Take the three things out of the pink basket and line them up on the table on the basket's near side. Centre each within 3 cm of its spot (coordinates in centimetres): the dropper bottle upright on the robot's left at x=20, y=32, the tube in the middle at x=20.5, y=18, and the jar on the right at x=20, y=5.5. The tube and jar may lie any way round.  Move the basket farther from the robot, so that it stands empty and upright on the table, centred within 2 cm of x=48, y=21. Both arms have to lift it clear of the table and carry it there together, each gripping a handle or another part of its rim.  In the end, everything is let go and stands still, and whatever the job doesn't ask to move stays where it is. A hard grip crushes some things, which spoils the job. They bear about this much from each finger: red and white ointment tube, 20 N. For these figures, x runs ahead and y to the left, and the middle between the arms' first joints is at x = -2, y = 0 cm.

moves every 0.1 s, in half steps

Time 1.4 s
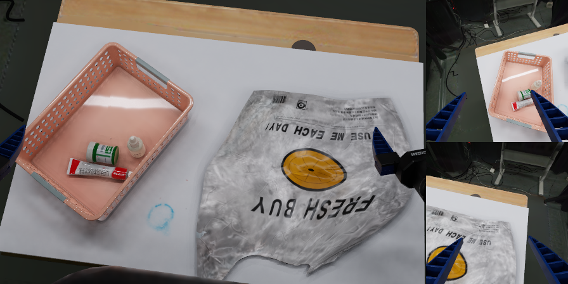C572 R582690323489558581599497515102e576647201 L420663317529559575592503462102e410653209

R479500496500496500500 L503506506
R459500493500494500500 L505512511
R416504483498488502493 L510518519498504500500e466488504
R384506475496482504493 L513522525e455482507
R362506472496480504490 L513536527494506501492
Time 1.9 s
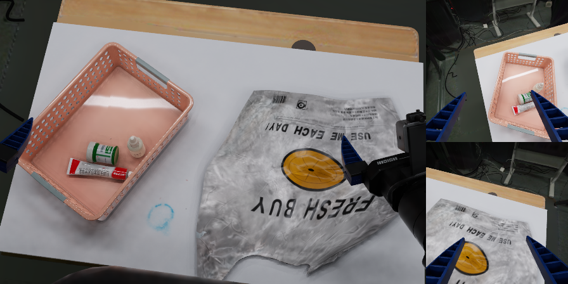C572 R564691319481559578597498525095e571649199 L422666321530560574592503460101e405651211

R356504470496480502493 L518542532494506501492
R346504469496480504491 L521540544496506500490
R348504469496480504494 L524542548494508501494e483500546
R348506469497480506492 L524546550494508501491e480498551
R348506469497480506494e470508499 L522546548494508501493
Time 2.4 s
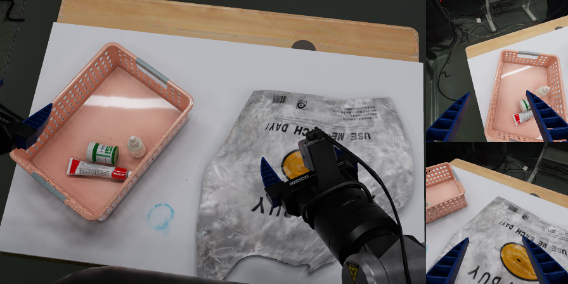C572 R528693312467561572591501541082e559652196 L426678332534564569589501455087e403652222

R347508467496480504491e476506505 L526548547494508499489
R348506469498478502494 L524546550494508501493
R346506469498478504490 L524546550494510501489
R346508469497478506493e467510526 L524544550494510501492
R348512469496476504490e478510539 L524544550494510501488
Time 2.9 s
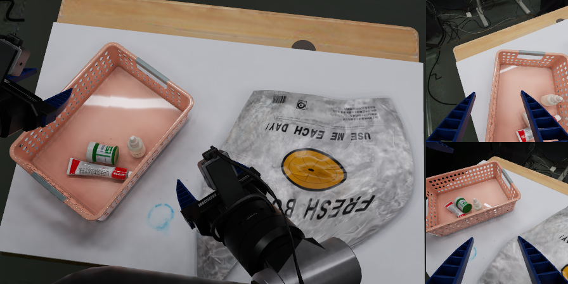C572 R491696304453562563582505556068e550655200 L432690344539568562586498448070e404652236

R350512471498474502493 L524544550492510501492
R349514469496474504489 L522542548492510499488
R349512469496474504492e464508558 L522540548494510499491
R356516472496474504489e472506570 L519536540494508501489
R414508484500484502493e490502553 L511516523496504500493e508492533
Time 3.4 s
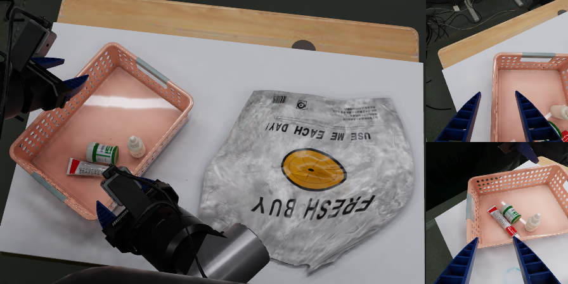C572 R456700296440563549569510572052e542657212 L437700354544571555581494442053e407650250

R469500495e508500531 L503502508e503496512
Re519500522 Le500500502
R447510490500488500500 L504512514498504500500
R447508490500488500495e491498543 L504512514498504500495e504492522
R440504489498488502495e492496549 L506510515498502500495
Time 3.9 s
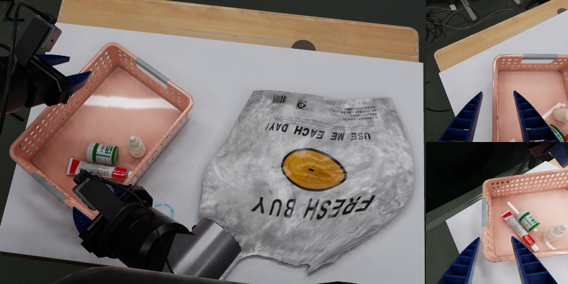C572 R446702294436563545564511576048e542656220 L438702356545572553580494441048e408649254

R471504497500492500500e505496540 L503506510e504494514
R459508493500490500500 L505510511496504500500
R471502495500494500500 L503506508
R483500496e498498514 L501500506
R496498500e505498511
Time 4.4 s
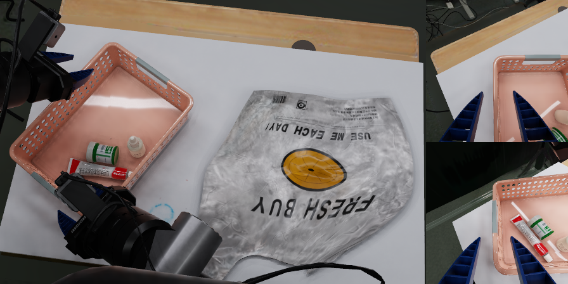C572 R440703293434563541560512579046e541655226 L439704358546573551579492439047e409648257

hold
hold
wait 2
R496518504 L504520504
R491538507 L509540507
R492528503e507496523 L510530503e515504504
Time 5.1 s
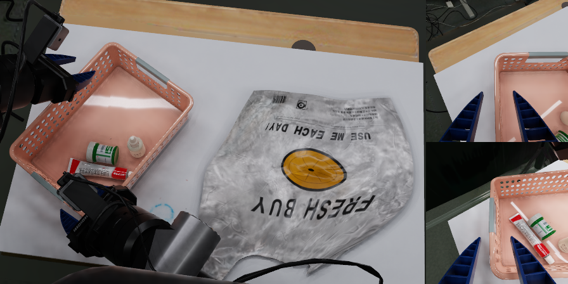C572 R440707294434563542561512579046e541655228 L439708359545573551579493439047e410648259

R488526501e505494530 L511530505
R493516505e507494525 L505518506e509502505
R494532503 L507528505
R491528507 L509530507
R494520503e500494518 L508522503e511500505
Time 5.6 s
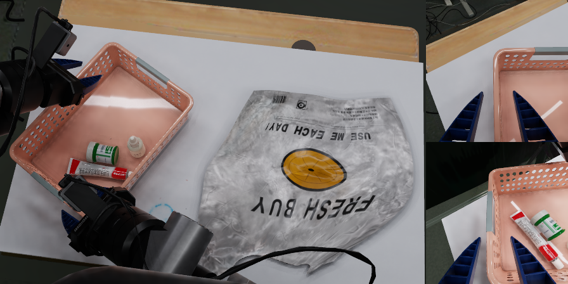C572 R438714295434563541561511579046e541654233 L440715360545573551579493439047e413648261

R490510501 L508516503
R494508503502498502460 L504510504502498500460
R500508500500500500460 L504504502500498500460
R498498498500500500467 L502502500500500500467
R498498498500500500487 L502500498500500500487
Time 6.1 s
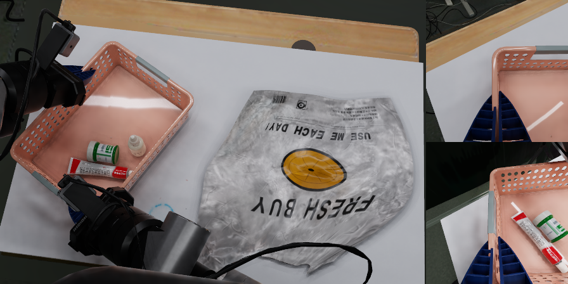C572 R437715295434563542560511579007e541653234 L441716361545573551580493440003e414648262

R498500498500500500494 L502500500
R498500498500500500494
R498498498500500500494
hold
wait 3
R498486500 L502486498
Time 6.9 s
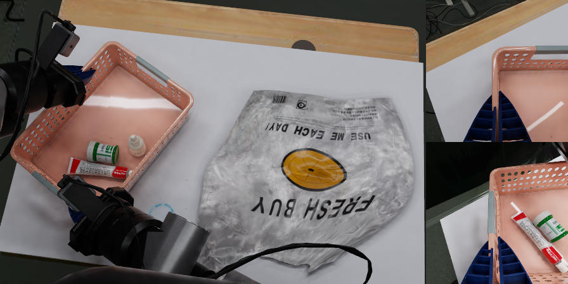C572 R437714295434563542560510579006e541653235 L441716360545573551580493440003e414648261

R498470500 L502472498
R512460503500490502494 L492460503502492500498
R527458505500480502494 L483456506502482500498
R541464523502472500494e575454594 L476460521502474500498
R549472541504468500494e575432612 L476466533502470500498
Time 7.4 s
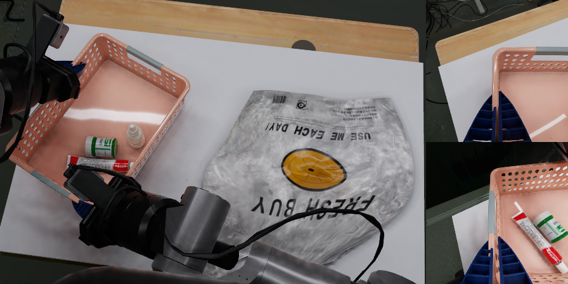C572 R442706296428562530548514587007e551648246 L437709361536575556588493452003e413649258

R553484558506468497494 L481474546504472500498
R550492567506472497494 L484480554506474499498
R550504569506472497494 L486492552504472500498
R550510569506472497494 L485498546504472500498
R551522557504472498494 L484508532504474498498
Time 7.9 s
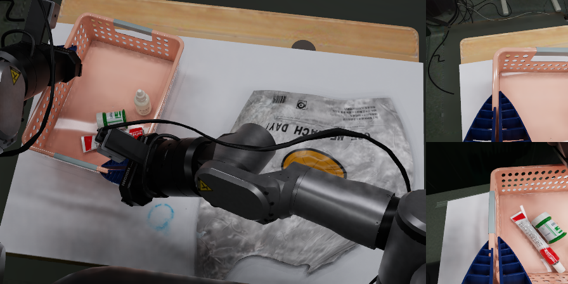C572 R453706309423563514526511596006e557632265 L432710371521574564597493476003e418649261

R548530549500470500495 L484516520504474498498
R536534530498478502495e447514498 L487522508502482500498
R522536518496488504495 L496522502502490500498
R509530509 L500518504
R504524504 L502516504e489494505
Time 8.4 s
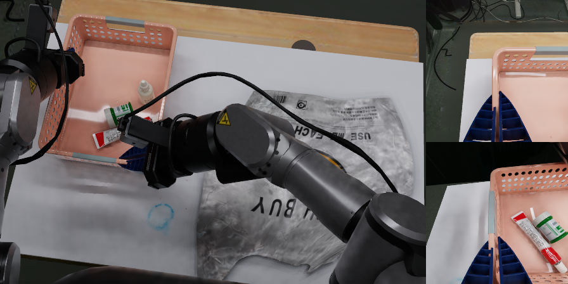C572 R459713314422562503513511599006e547634265 L430716372514573567599493487003e422650261

R504514502 L502508504e486494504
R502504500
hold
hold
R502502500500500500528 L500500500500500500532
R502502500500500500528 L500500500500500500532
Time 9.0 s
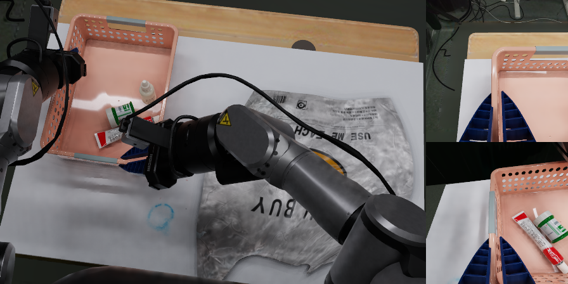C572 R459715313422562503513512598021e546635264 L430716372514573567599493487020e421650262

R502500502502500500521 L498500500500500502523
L498500500500500502505
R502500504
R504502504
R504502502
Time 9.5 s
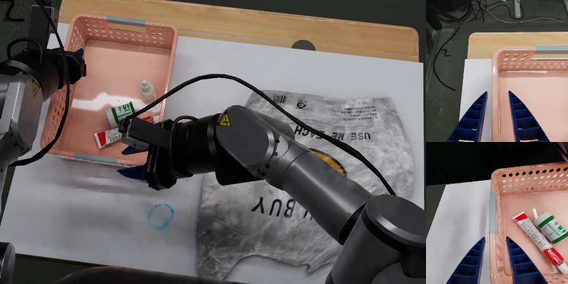C572 R459714313422562504513511599033e548634265 L430716372514573567599493487033e420650262

R506474501 L500482500
R508446499 L500464500
R524414501504508498500 L500450500500510502500
R540396499504518496500 L498448496496518504500
R581414491506522497513 L505452487495532509505
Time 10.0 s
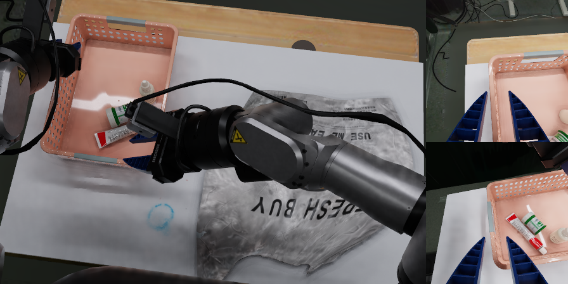C572 R466698315424563513525511596035e567626265 L432707371519575563597494477034e417649261

R609440486508522497513 L522460477493542509505
R633474485503524494519 L536468464493546511506
R631486485504524496512e603474430 L549474454493546511500
R635494487504524496518e591484417 L562488441493544509505
R636494489502526498512 L565498432493542509500
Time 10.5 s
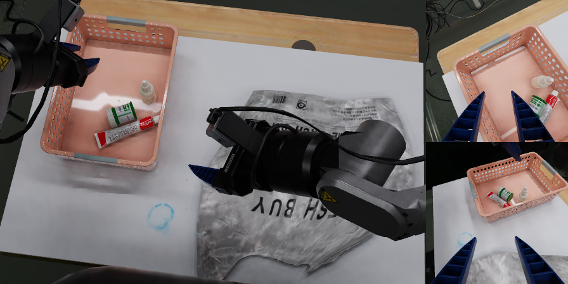C572 R499692312431566531546506589063e593615252 L444701360535581547581499441042e411646263

R636490492502526498518 L567508434491544511505
R636492490502526496512 L564512442491546511500
R636494490502528496518 L558518459493542509500
R636494490504526496512 L551524472495536509500e505482530
R628494491502524496516 L537532488496520504500e506488521
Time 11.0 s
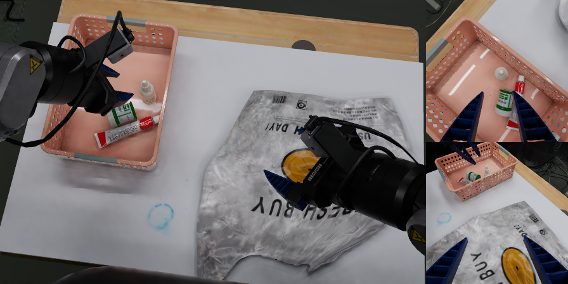C572 R533690311443566548565502576090e607604235 L460706348542586528555500417045e412644265

R618496493502522496510e526456445 L524534501498506502500
R586498492502516498509e515472458 L512522503
R562498493500512498505 L508506499
R530498499500506498500
R510498501
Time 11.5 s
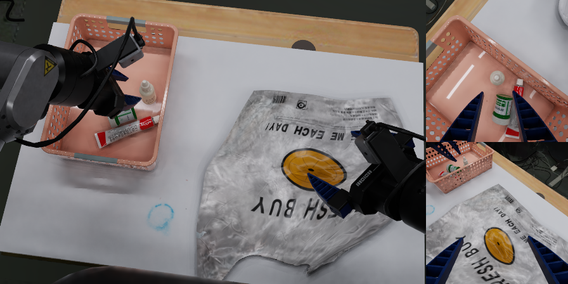C572 R549689310450567554573500568101e611597227 L462709348542587526554499416045e414644267

hold
hold
hold
L511526509
L522550518
L532562514
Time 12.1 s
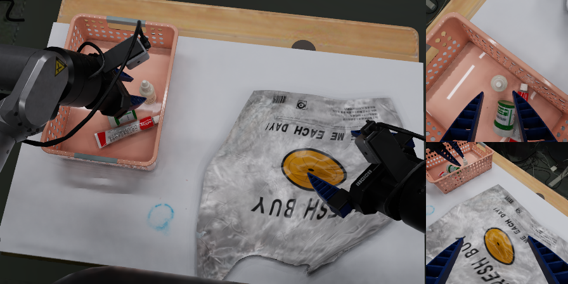C572 R549689310450567554573500568101e611597227 L464716350542587527554500416045e418644269

L532560516
L526546513
L519532508
L511514505502500500494
L506504499500500500494
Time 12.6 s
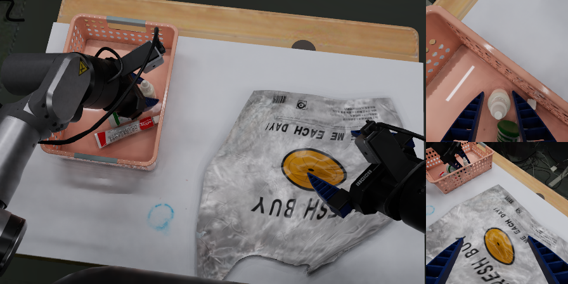C572 R549689310450567554573500568101e611597227 L469724353542586528554500416043e425642273

L502500498500500500488
L502502498500500500488
L502502498500500500488
L502502496500500500488
L500502496498500500488
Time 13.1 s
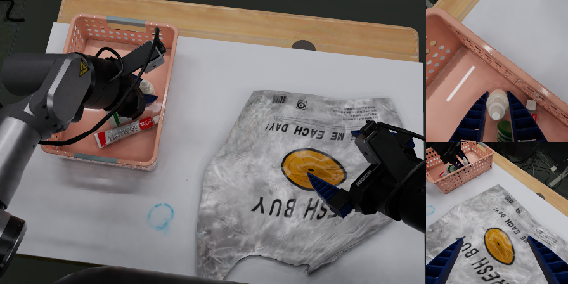C572 R549689310450567554573500568101e611597227 L469724353542586528554501416029e425642273

L500502498498500500494
L500502498500500500494
L500500498500500500494
L500502498500500500504
hold
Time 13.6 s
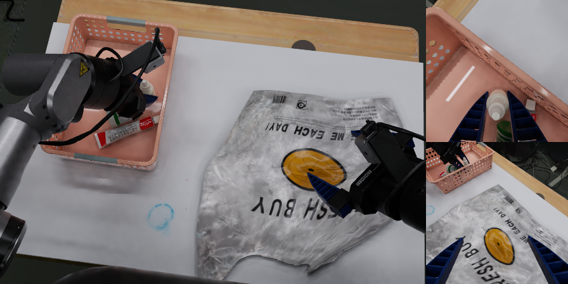C572 R549689310450567554573500568101e611597227 L469724353542586528554501416029e424643273

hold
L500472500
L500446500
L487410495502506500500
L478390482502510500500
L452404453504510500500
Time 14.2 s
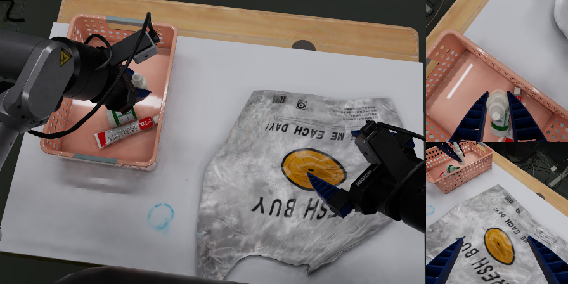C572 R549689310450567554573500568101e611597227 L467706348544587525550499413029e415643268

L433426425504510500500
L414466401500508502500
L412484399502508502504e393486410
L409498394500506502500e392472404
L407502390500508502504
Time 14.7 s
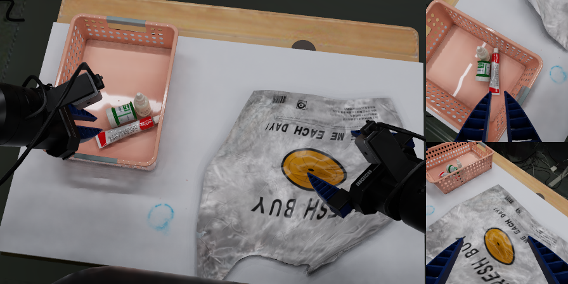C572 R549689310450567554573500568101e611597227 L447699323545587522543500410019e393641250

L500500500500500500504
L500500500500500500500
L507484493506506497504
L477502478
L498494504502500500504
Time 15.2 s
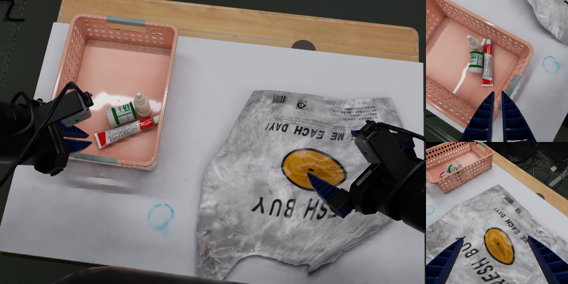C572 R549689310450567554573500568101e611597227 L445700320545587521542499409010e389640245

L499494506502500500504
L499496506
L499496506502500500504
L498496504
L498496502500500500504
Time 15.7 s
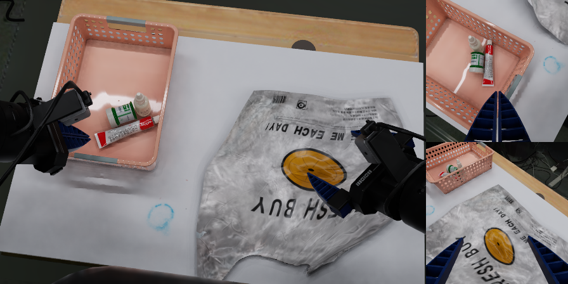C572 R549689310450567554573500568101e611597227 L445700320545587521542500409001e389640245

L500498502500500500504
hold
L500500500500500500504
hold
L514502519500494500514
L526502537500488500509
L547504555500482498521
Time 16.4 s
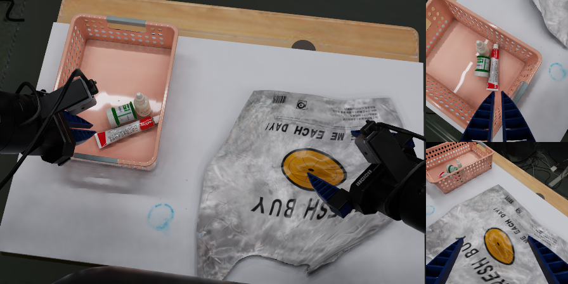C572 R549689310450567554573500568101e611597227 L448700326544587524548500413012e392641249

L554508568500476498515e540508554
L556512566502472498527e542508548
L549516557502472500519
L543526539500480500517
L538528530500488500508
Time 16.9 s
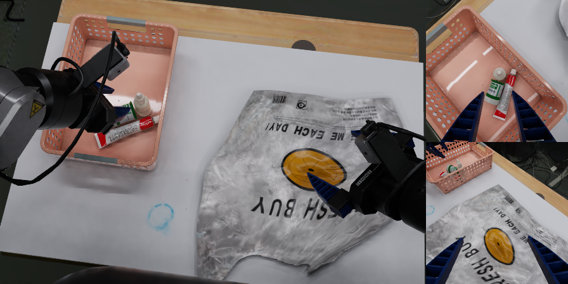C572 R549689310450567554573500568101e611597227 L458704340537586534567501426045e403644258

L520518514
L510506503
hold
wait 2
L515528504498502500508
L525556507498502500508
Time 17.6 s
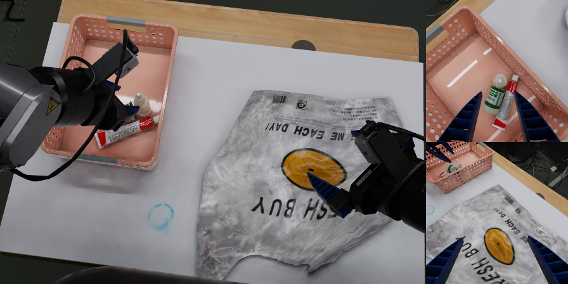C572 R549689310450567554573500568101e611597227 L461709342537586534568500426052e407645260

L532568512498500500505
L530566519
L524548517
L515534510
L507516505500502500492
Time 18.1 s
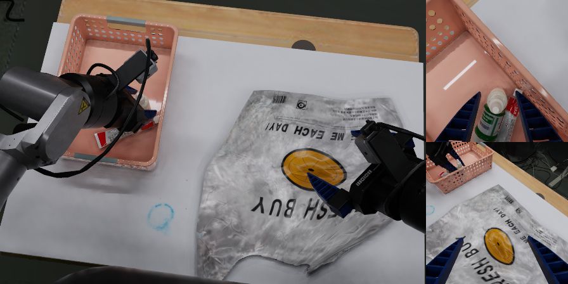C572 R549689310450567554573500568101e611597227 L467721346537587534568500426054e415647263

L504506500500502500492
L502500500500500500484
L502500500500500500484
L502500500500500500484
L502500500500500500484
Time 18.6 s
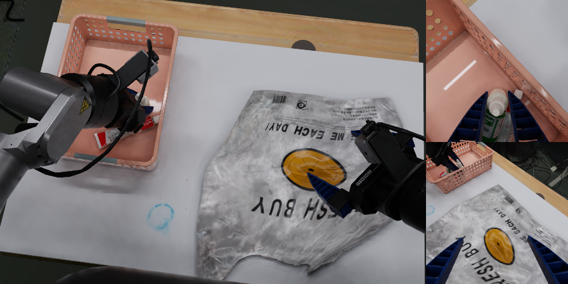C572 R549689310450567554573500568101e611597227 L467722346537587534567500426030e416647264

L502500500500500500484
L502500500500500500484
L502500500500500500492
L500500500500500500492
L500500500500500500492
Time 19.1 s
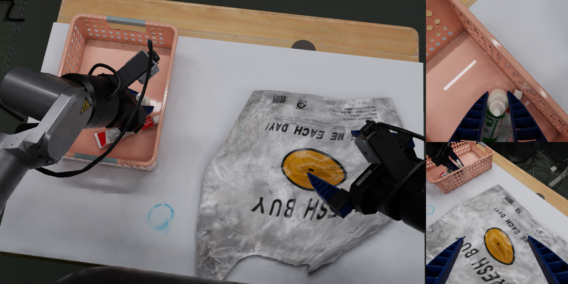C572 R549689310450567554573500568101e611597227 L467722346537587534567500426030e415647264

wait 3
L500468500
L500438500
L487400493
L476380483
L446406448
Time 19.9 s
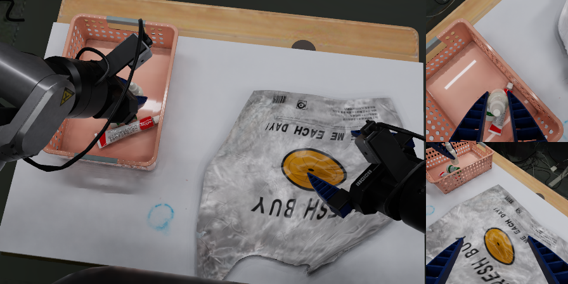C572 R549689310450567554573500568101e611597227 L465701342537586534567500426030e407644261

L420442415
L396484387
L398496385e398468385
L396504381e405452376
L394504381
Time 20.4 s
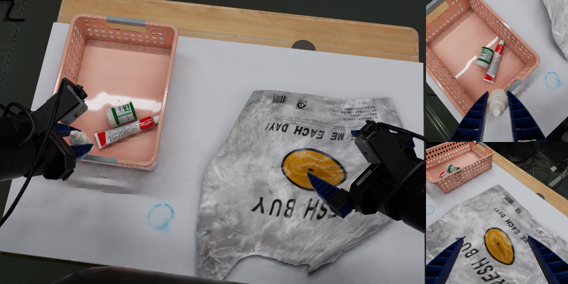C572 R549689310450567554573500568101e611597227 L442696316538586534567500426030e385637235

L396504381
L396504381
L402526386
L407546394
L439580428
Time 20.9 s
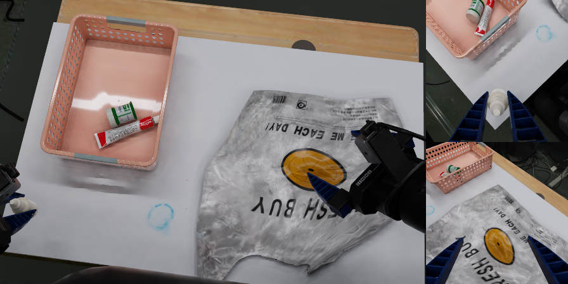C572 R549689310450567554573500568101e611597227 L420703290537586534567501425030e378624206

L463606460496496500490e533534472
L492594485e532548498
L500572498
L500546504
L500532500
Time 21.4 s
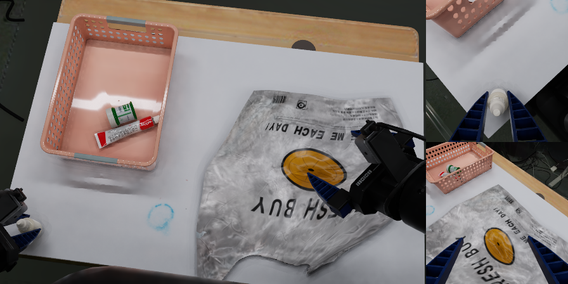C572 R549689310450567554573500568101e611597227 L418721286537587533567500426029e383631205

L498514502
L498504500
hold
hold
L498502500500500500524
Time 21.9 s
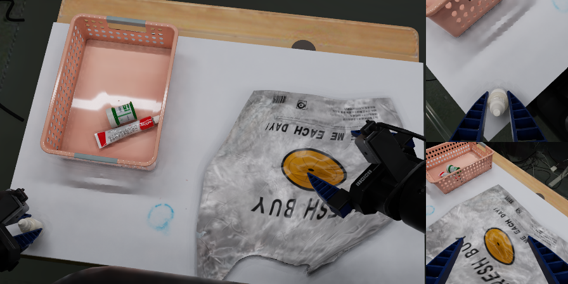C572 R549689310450567554573500568101e611597227 L418722286537586534567500426032e383632205

L498502500500500500524
L500500500500500500517
hold
hold
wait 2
L496468496
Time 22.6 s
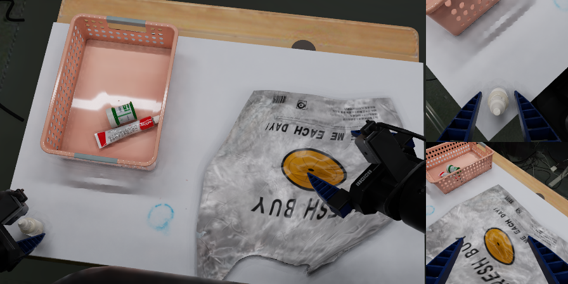C572 R549689310450567554573500568101e611597227 L418722286538586534567499426052e383631206

L493438495
L503410512497512506496
L524396530493522511500
L557420576497526512494
L583456605499522510495
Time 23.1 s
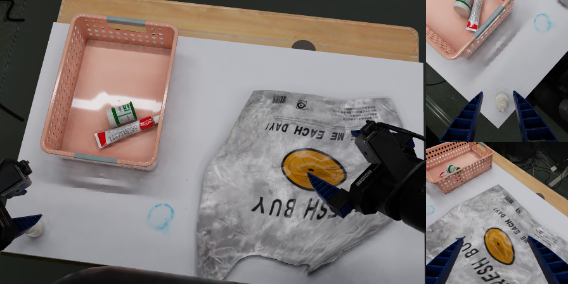C572 R549689310450567554573500568101e611597227 L425703294536590525558499418047e377627218

L602480617499522506494
L602490619499522506500
L604496619499520506494
L604496617499518506500
L603510611497520506494
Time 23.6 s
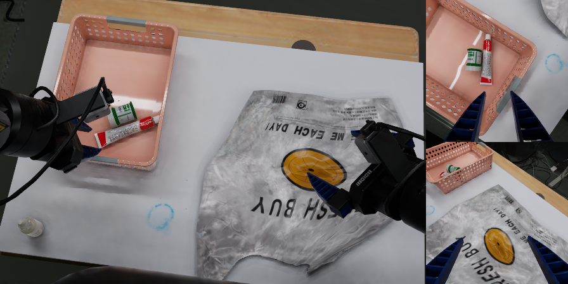C572 R549689310450567554573500568101e611597227 L450702323534593516543500410038e391637255

L603524607497520508500e606488637
L579540575497512506500e585486595
L554548548498506504500
L522536516
L508510503
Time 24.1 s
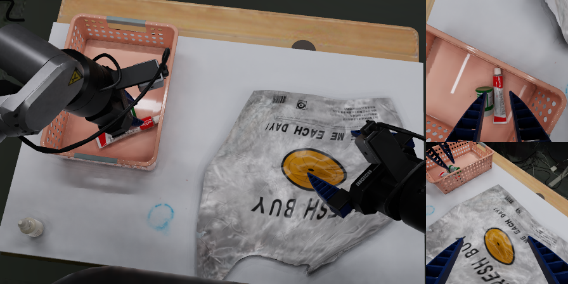C572 R549689310450567554573500568101e611597227 L465711336532594512536499407036e409636273

hold
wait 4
L506528503
L515556506
L525570503
L525568505
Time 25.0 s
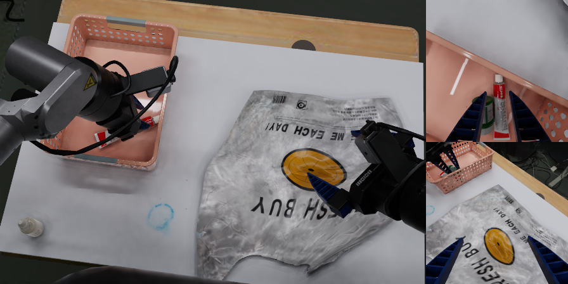C572 R549689310450567554573500568101e611597227 L467721338532594512536500407036e415638274

L519550504
L514536500
L508516501502500498495
L504506500500500498495
L500502498500500500490
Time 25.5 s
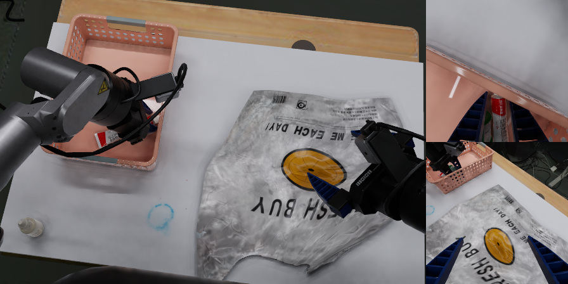C572 R549689310450567554573500568101e611597227 L470727339532594512536500407030e420640275

L500502498500500500490
L502500498500500500490
L500502498500500500490
L500502498500500500490
L500502498500500500491
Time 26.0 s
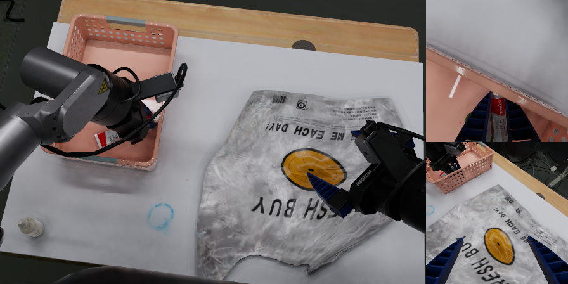C572 R549689310450567554573500568101e611597227 L470727339532594512536500407019e420640275

L500502498500500500495
L500502498500500500495
L500502498500500500495
L500502498498500500505
hold
hold
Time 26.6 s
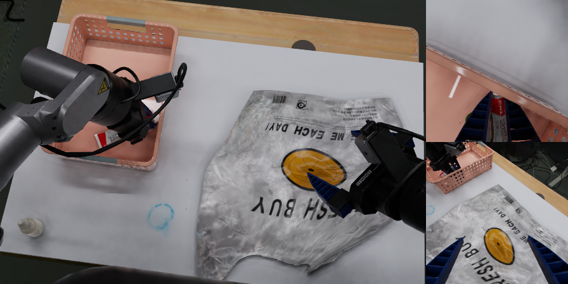C572 R549689310450567554573500568101e611597227 L470727339532594512536500407019e419639275

hold
hold
L500472498
L500442498500502500500
L497406490504518500500
L495386474502532500500
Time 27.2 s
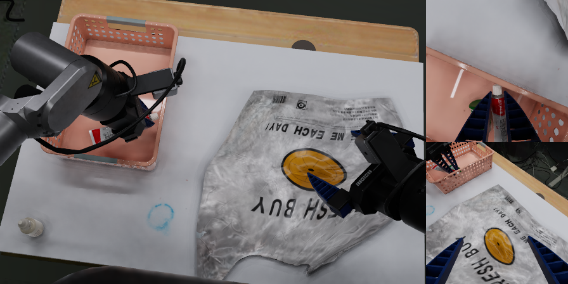C572 R549689310450567554573500568101e611597227 L469715335533594508528499404019e413637274

L490402433502538500500
L486426399504540500500
L479466370502538500500
L478486364500534500500e414476449
L478502358500532500500e420468451
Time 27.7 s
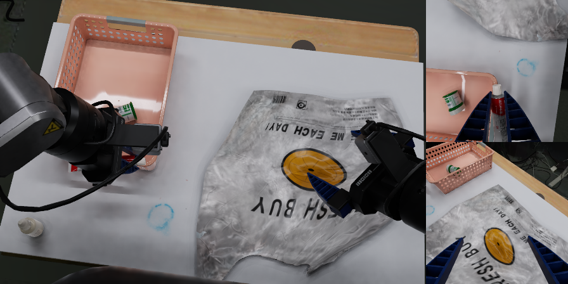C572 R549689310450567554573500568101e611597227 L466702307534594499496500400019e394633265

L478506358500532500500
L481534367498536500500
L485556383500540500500
L487582419500534500500
L492594449498530500500
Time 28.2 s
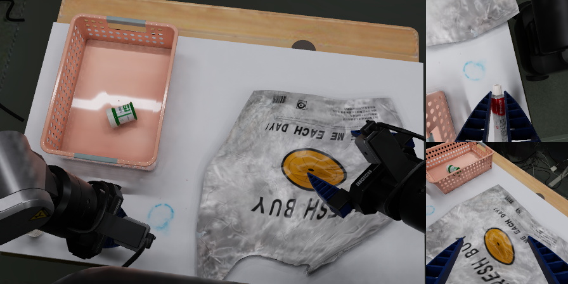C572 R549689310450567554573500568101e611597227 L462715280532594488464501407019e386633254

L497582478498518500500
L501564492498508500500
L500542502
L502526502
L504510504
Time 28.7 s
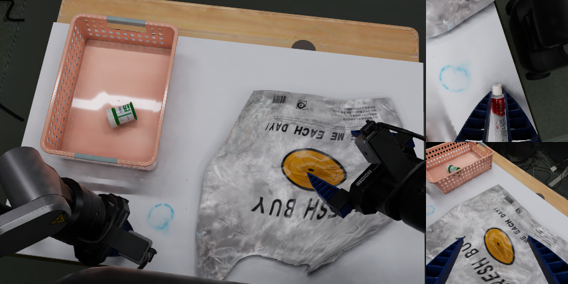C572 R549689310450567554573500568101e611597227 L461728278531594485459499409019e390638253

L502504502
hold
hold
L502502502502500500524
L500502502502500500524
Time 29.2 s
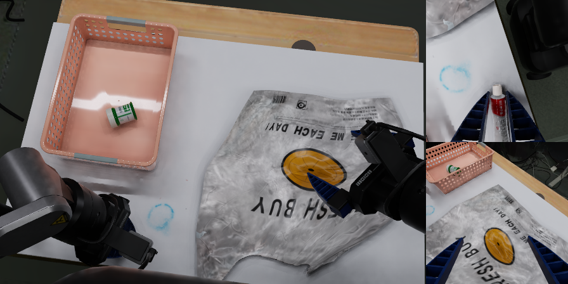C572 R549689310450567554573500568101e611597227 L461728278531594486459500409033e390638253

L502500500500500500516
hold
hold
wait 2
L498472502
L494446503
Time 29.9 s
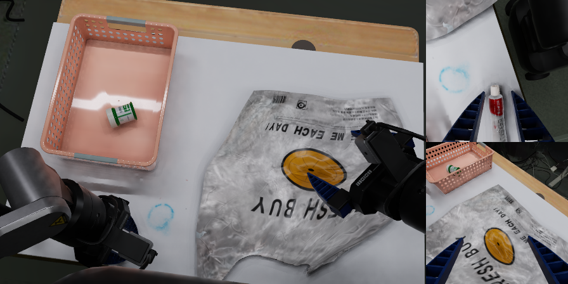C572 R549689310450567554573500568101e611597227 L461725277531594485459499409041e389637253

L490414521506484503505
L488394532511468507505
L485402566513458509508
L481418595513452511506
L482446627515454510508
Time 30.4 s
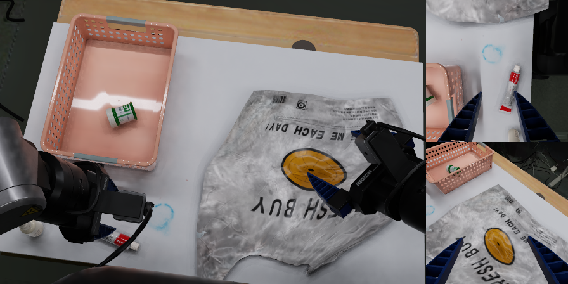C572 R549689310450567554573500568101e611597227 L458704292526597502492504400051e385630257

L485472637515460508505
L486490641511462509507e536486564
L488496640509464507500e540482570
L490506638511464509506
L493516630511462509500
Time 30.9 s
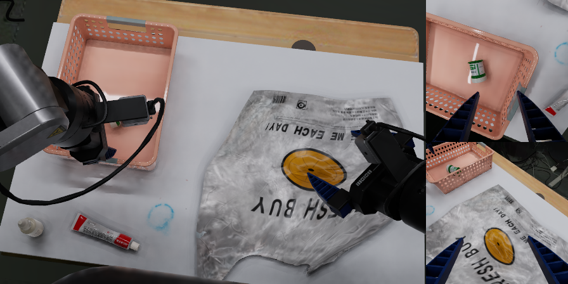C572 R549689310450567554573500568101e611597227 L454703327514597519526515404060e395628270

L499530593507474505500
L501540562504484504500
L501530526500492502500e520498516
L501508508e503492510
L496498504
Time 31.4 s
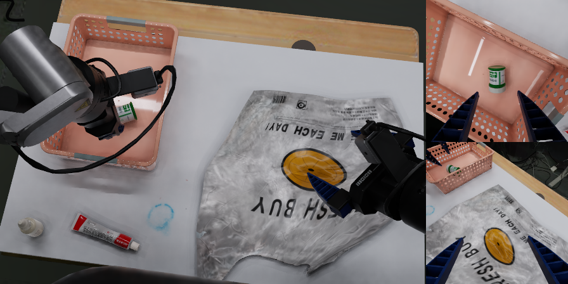C572 R549689310450567554573500568101e611597227 L454709337510597522535517408061e403630276

L494500503
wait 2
L499528508502502500500
L502556516502504500500
L507572509
L509572509
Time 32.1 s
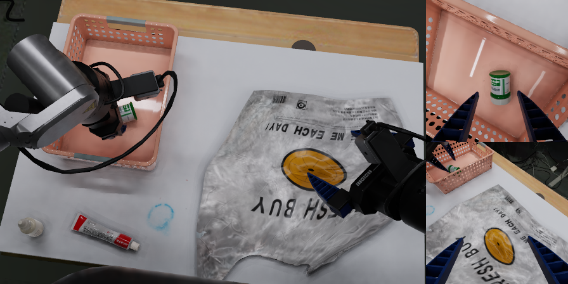C572 R549689310450567554573500568101e611597227 L454719341511597523534518408061e407633276

L509554507
L507536505
L505516506500500500494
L504506502498500500494
L506500499500502500488
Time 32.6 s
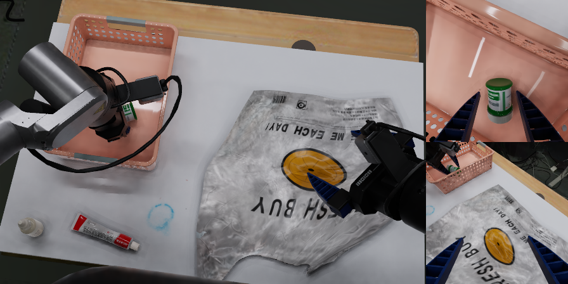C572 R549689310450567554573500568101e611597227 L455726342510597522534518408055e412635276

L504500500500502500488
L504500498500502500488
L504502498500500500488
L502502498500500500488
L502500500500500500488
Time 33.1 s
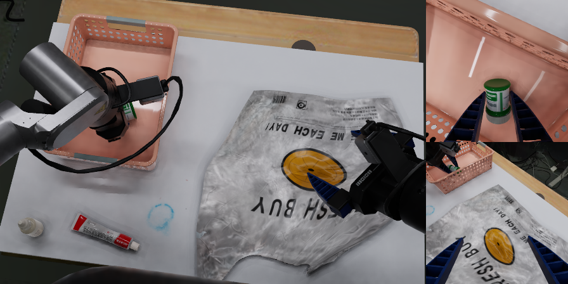C572 R549689310450567554573500568101e611597227 L455726342510597523533518407038e412635276

L502500500500500500488
L502500500500500500494
L502500500500500500494
L502500500500500500494
L500500500500500500504
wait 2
L500472500
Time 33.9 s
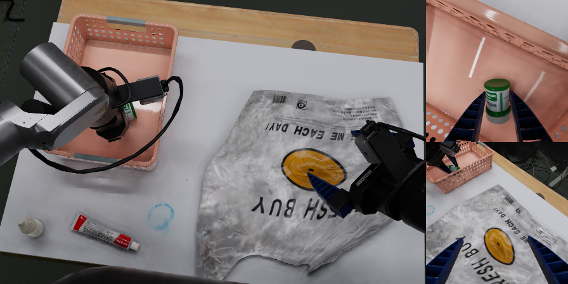C572 R549689310450567554573500568101e611597227 L455725341510597522533518407038e411634276

L500446500
L503410492502514500500
L508390481502528498500
L524402447502534498500
L535424416502534500500
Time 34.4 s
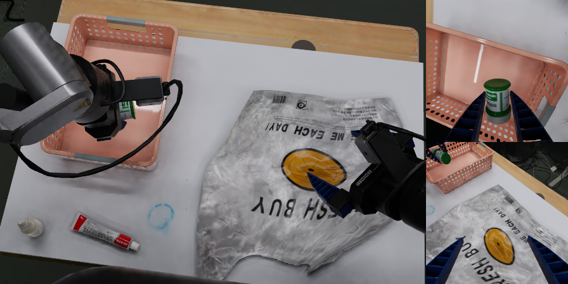C572 R549689310450567554573500568101e611597227 L460704333515597520515518403038e402628276

L545460386500532500500
L544486378500530500500
L546500372500530500500e483498488
L546502372500528500500e491496495
L546506376500530502500
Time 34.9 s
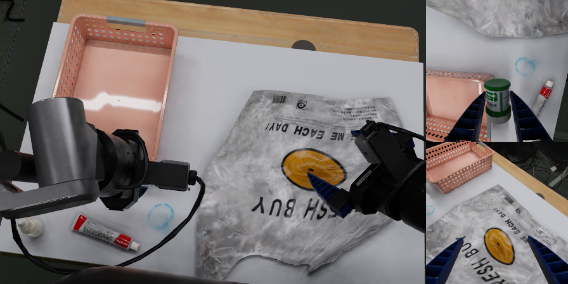C572 R549689310450567554573500568101e611597227 L472701302519597516489518402038e397628272

L548510378500530502500
L547538386500532500500
L541564397498536498500e523526491
L522584431498532500500e517518494
L508592467500528502500
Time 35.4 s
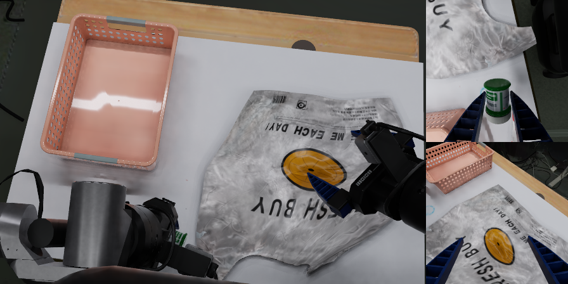C572 R549689310450567554573500568101e611597227 L482714279524597510462518409038e401635270

L499578490500514502500
L495562493
L498540500
L498528498
L498514500
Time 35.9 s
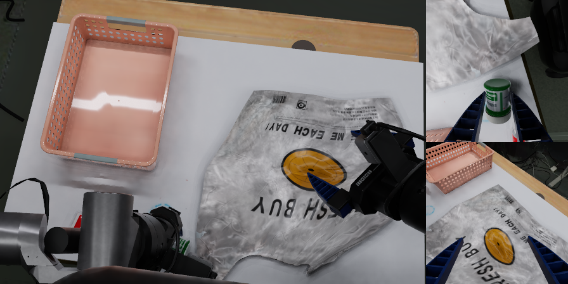C572 R549689310450567554573500568101e611597227 L482726278523597509458518411038e404638268

L496506500
hold
hold
L498502502500500500524
L498502502500500500524
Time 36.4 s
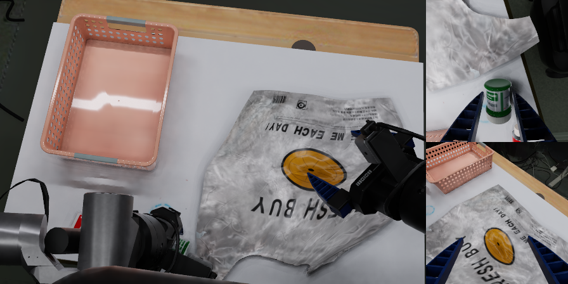C572 R549689310450567554573500568101e611597227 L482726278523597509458518411052e404638268

L498500500500500500516
hold
hold
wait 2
L498474500
L496446498
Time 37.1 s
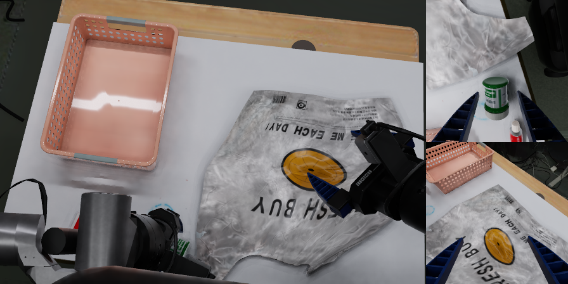C572 R549689310450567554573500568101e611597227 L481724277523597508458517411060e401636268

L493410507497490492500
L489388509494482485500
L465382528494474479500
L448384540491472475500
L420410559491470475514
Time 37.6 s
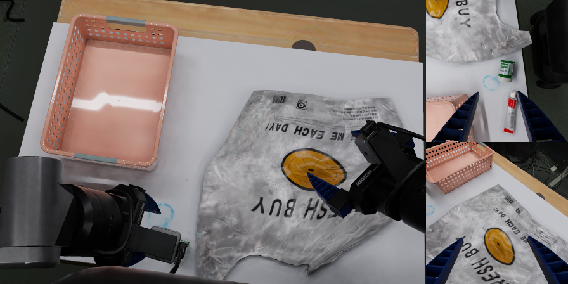C572 R549689310450567554573500568101e611597227 L473697281538592506478515403063e385619266

L407428571491470475514
L390452579492470481517
L387462585492470483510e453402445
L387468583492470481514e470426453
L391470583492470481510
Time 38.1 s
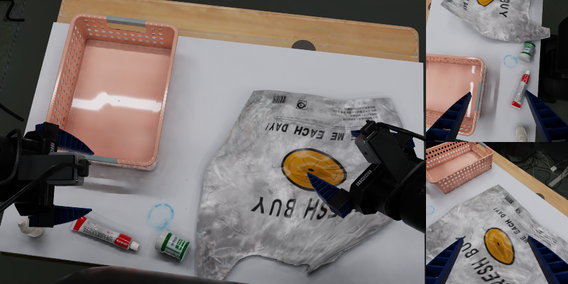C572 R549689310450567554573500568101e611597227 L448685300555583509504508400088e370594254

L428484553495480491506
L435482550495482491508
L426474555492482483508
L422478559494480487508
L444486541495484491505
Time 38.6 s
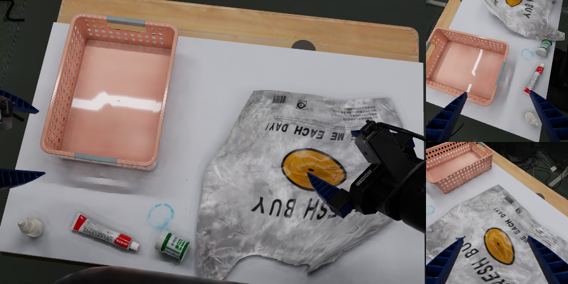C572 R549689310450567554573500568101e611597227 L431679313562577514520501402100e369591250

L476494519498492496500
L493498509
hold
hold
hold
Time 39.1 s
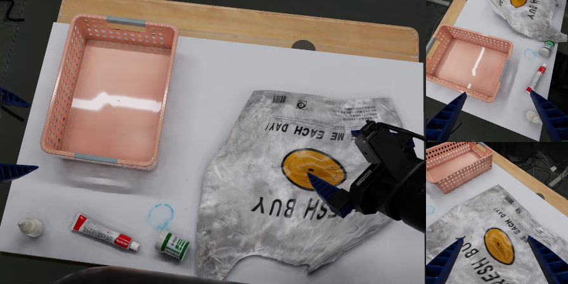C572 R549689310450567554573500568101e611597227 L429679314562577515522500403101e369591250

hold
hold
hold
hold
hold
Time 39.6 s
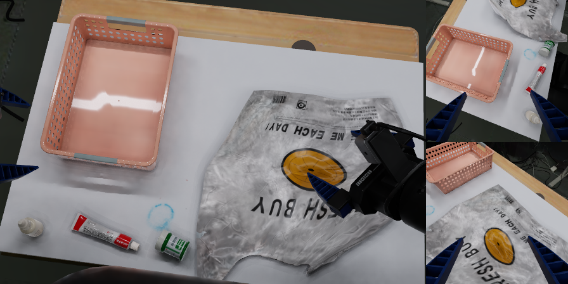C572 R549689310450567554573500568101e611597227 L429679314562577515522500403101e369591250

hold
hold
hold
hold
hold
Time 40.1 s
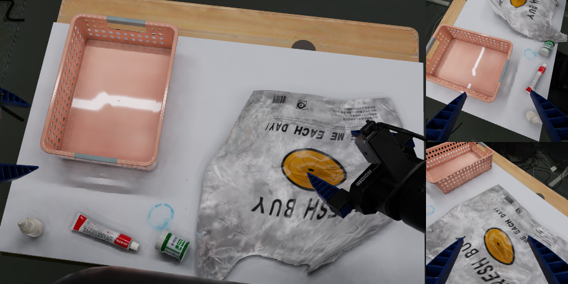C572 R549689310450567554573500568101e611597227 L429679314562577515522500403101e369591250

done
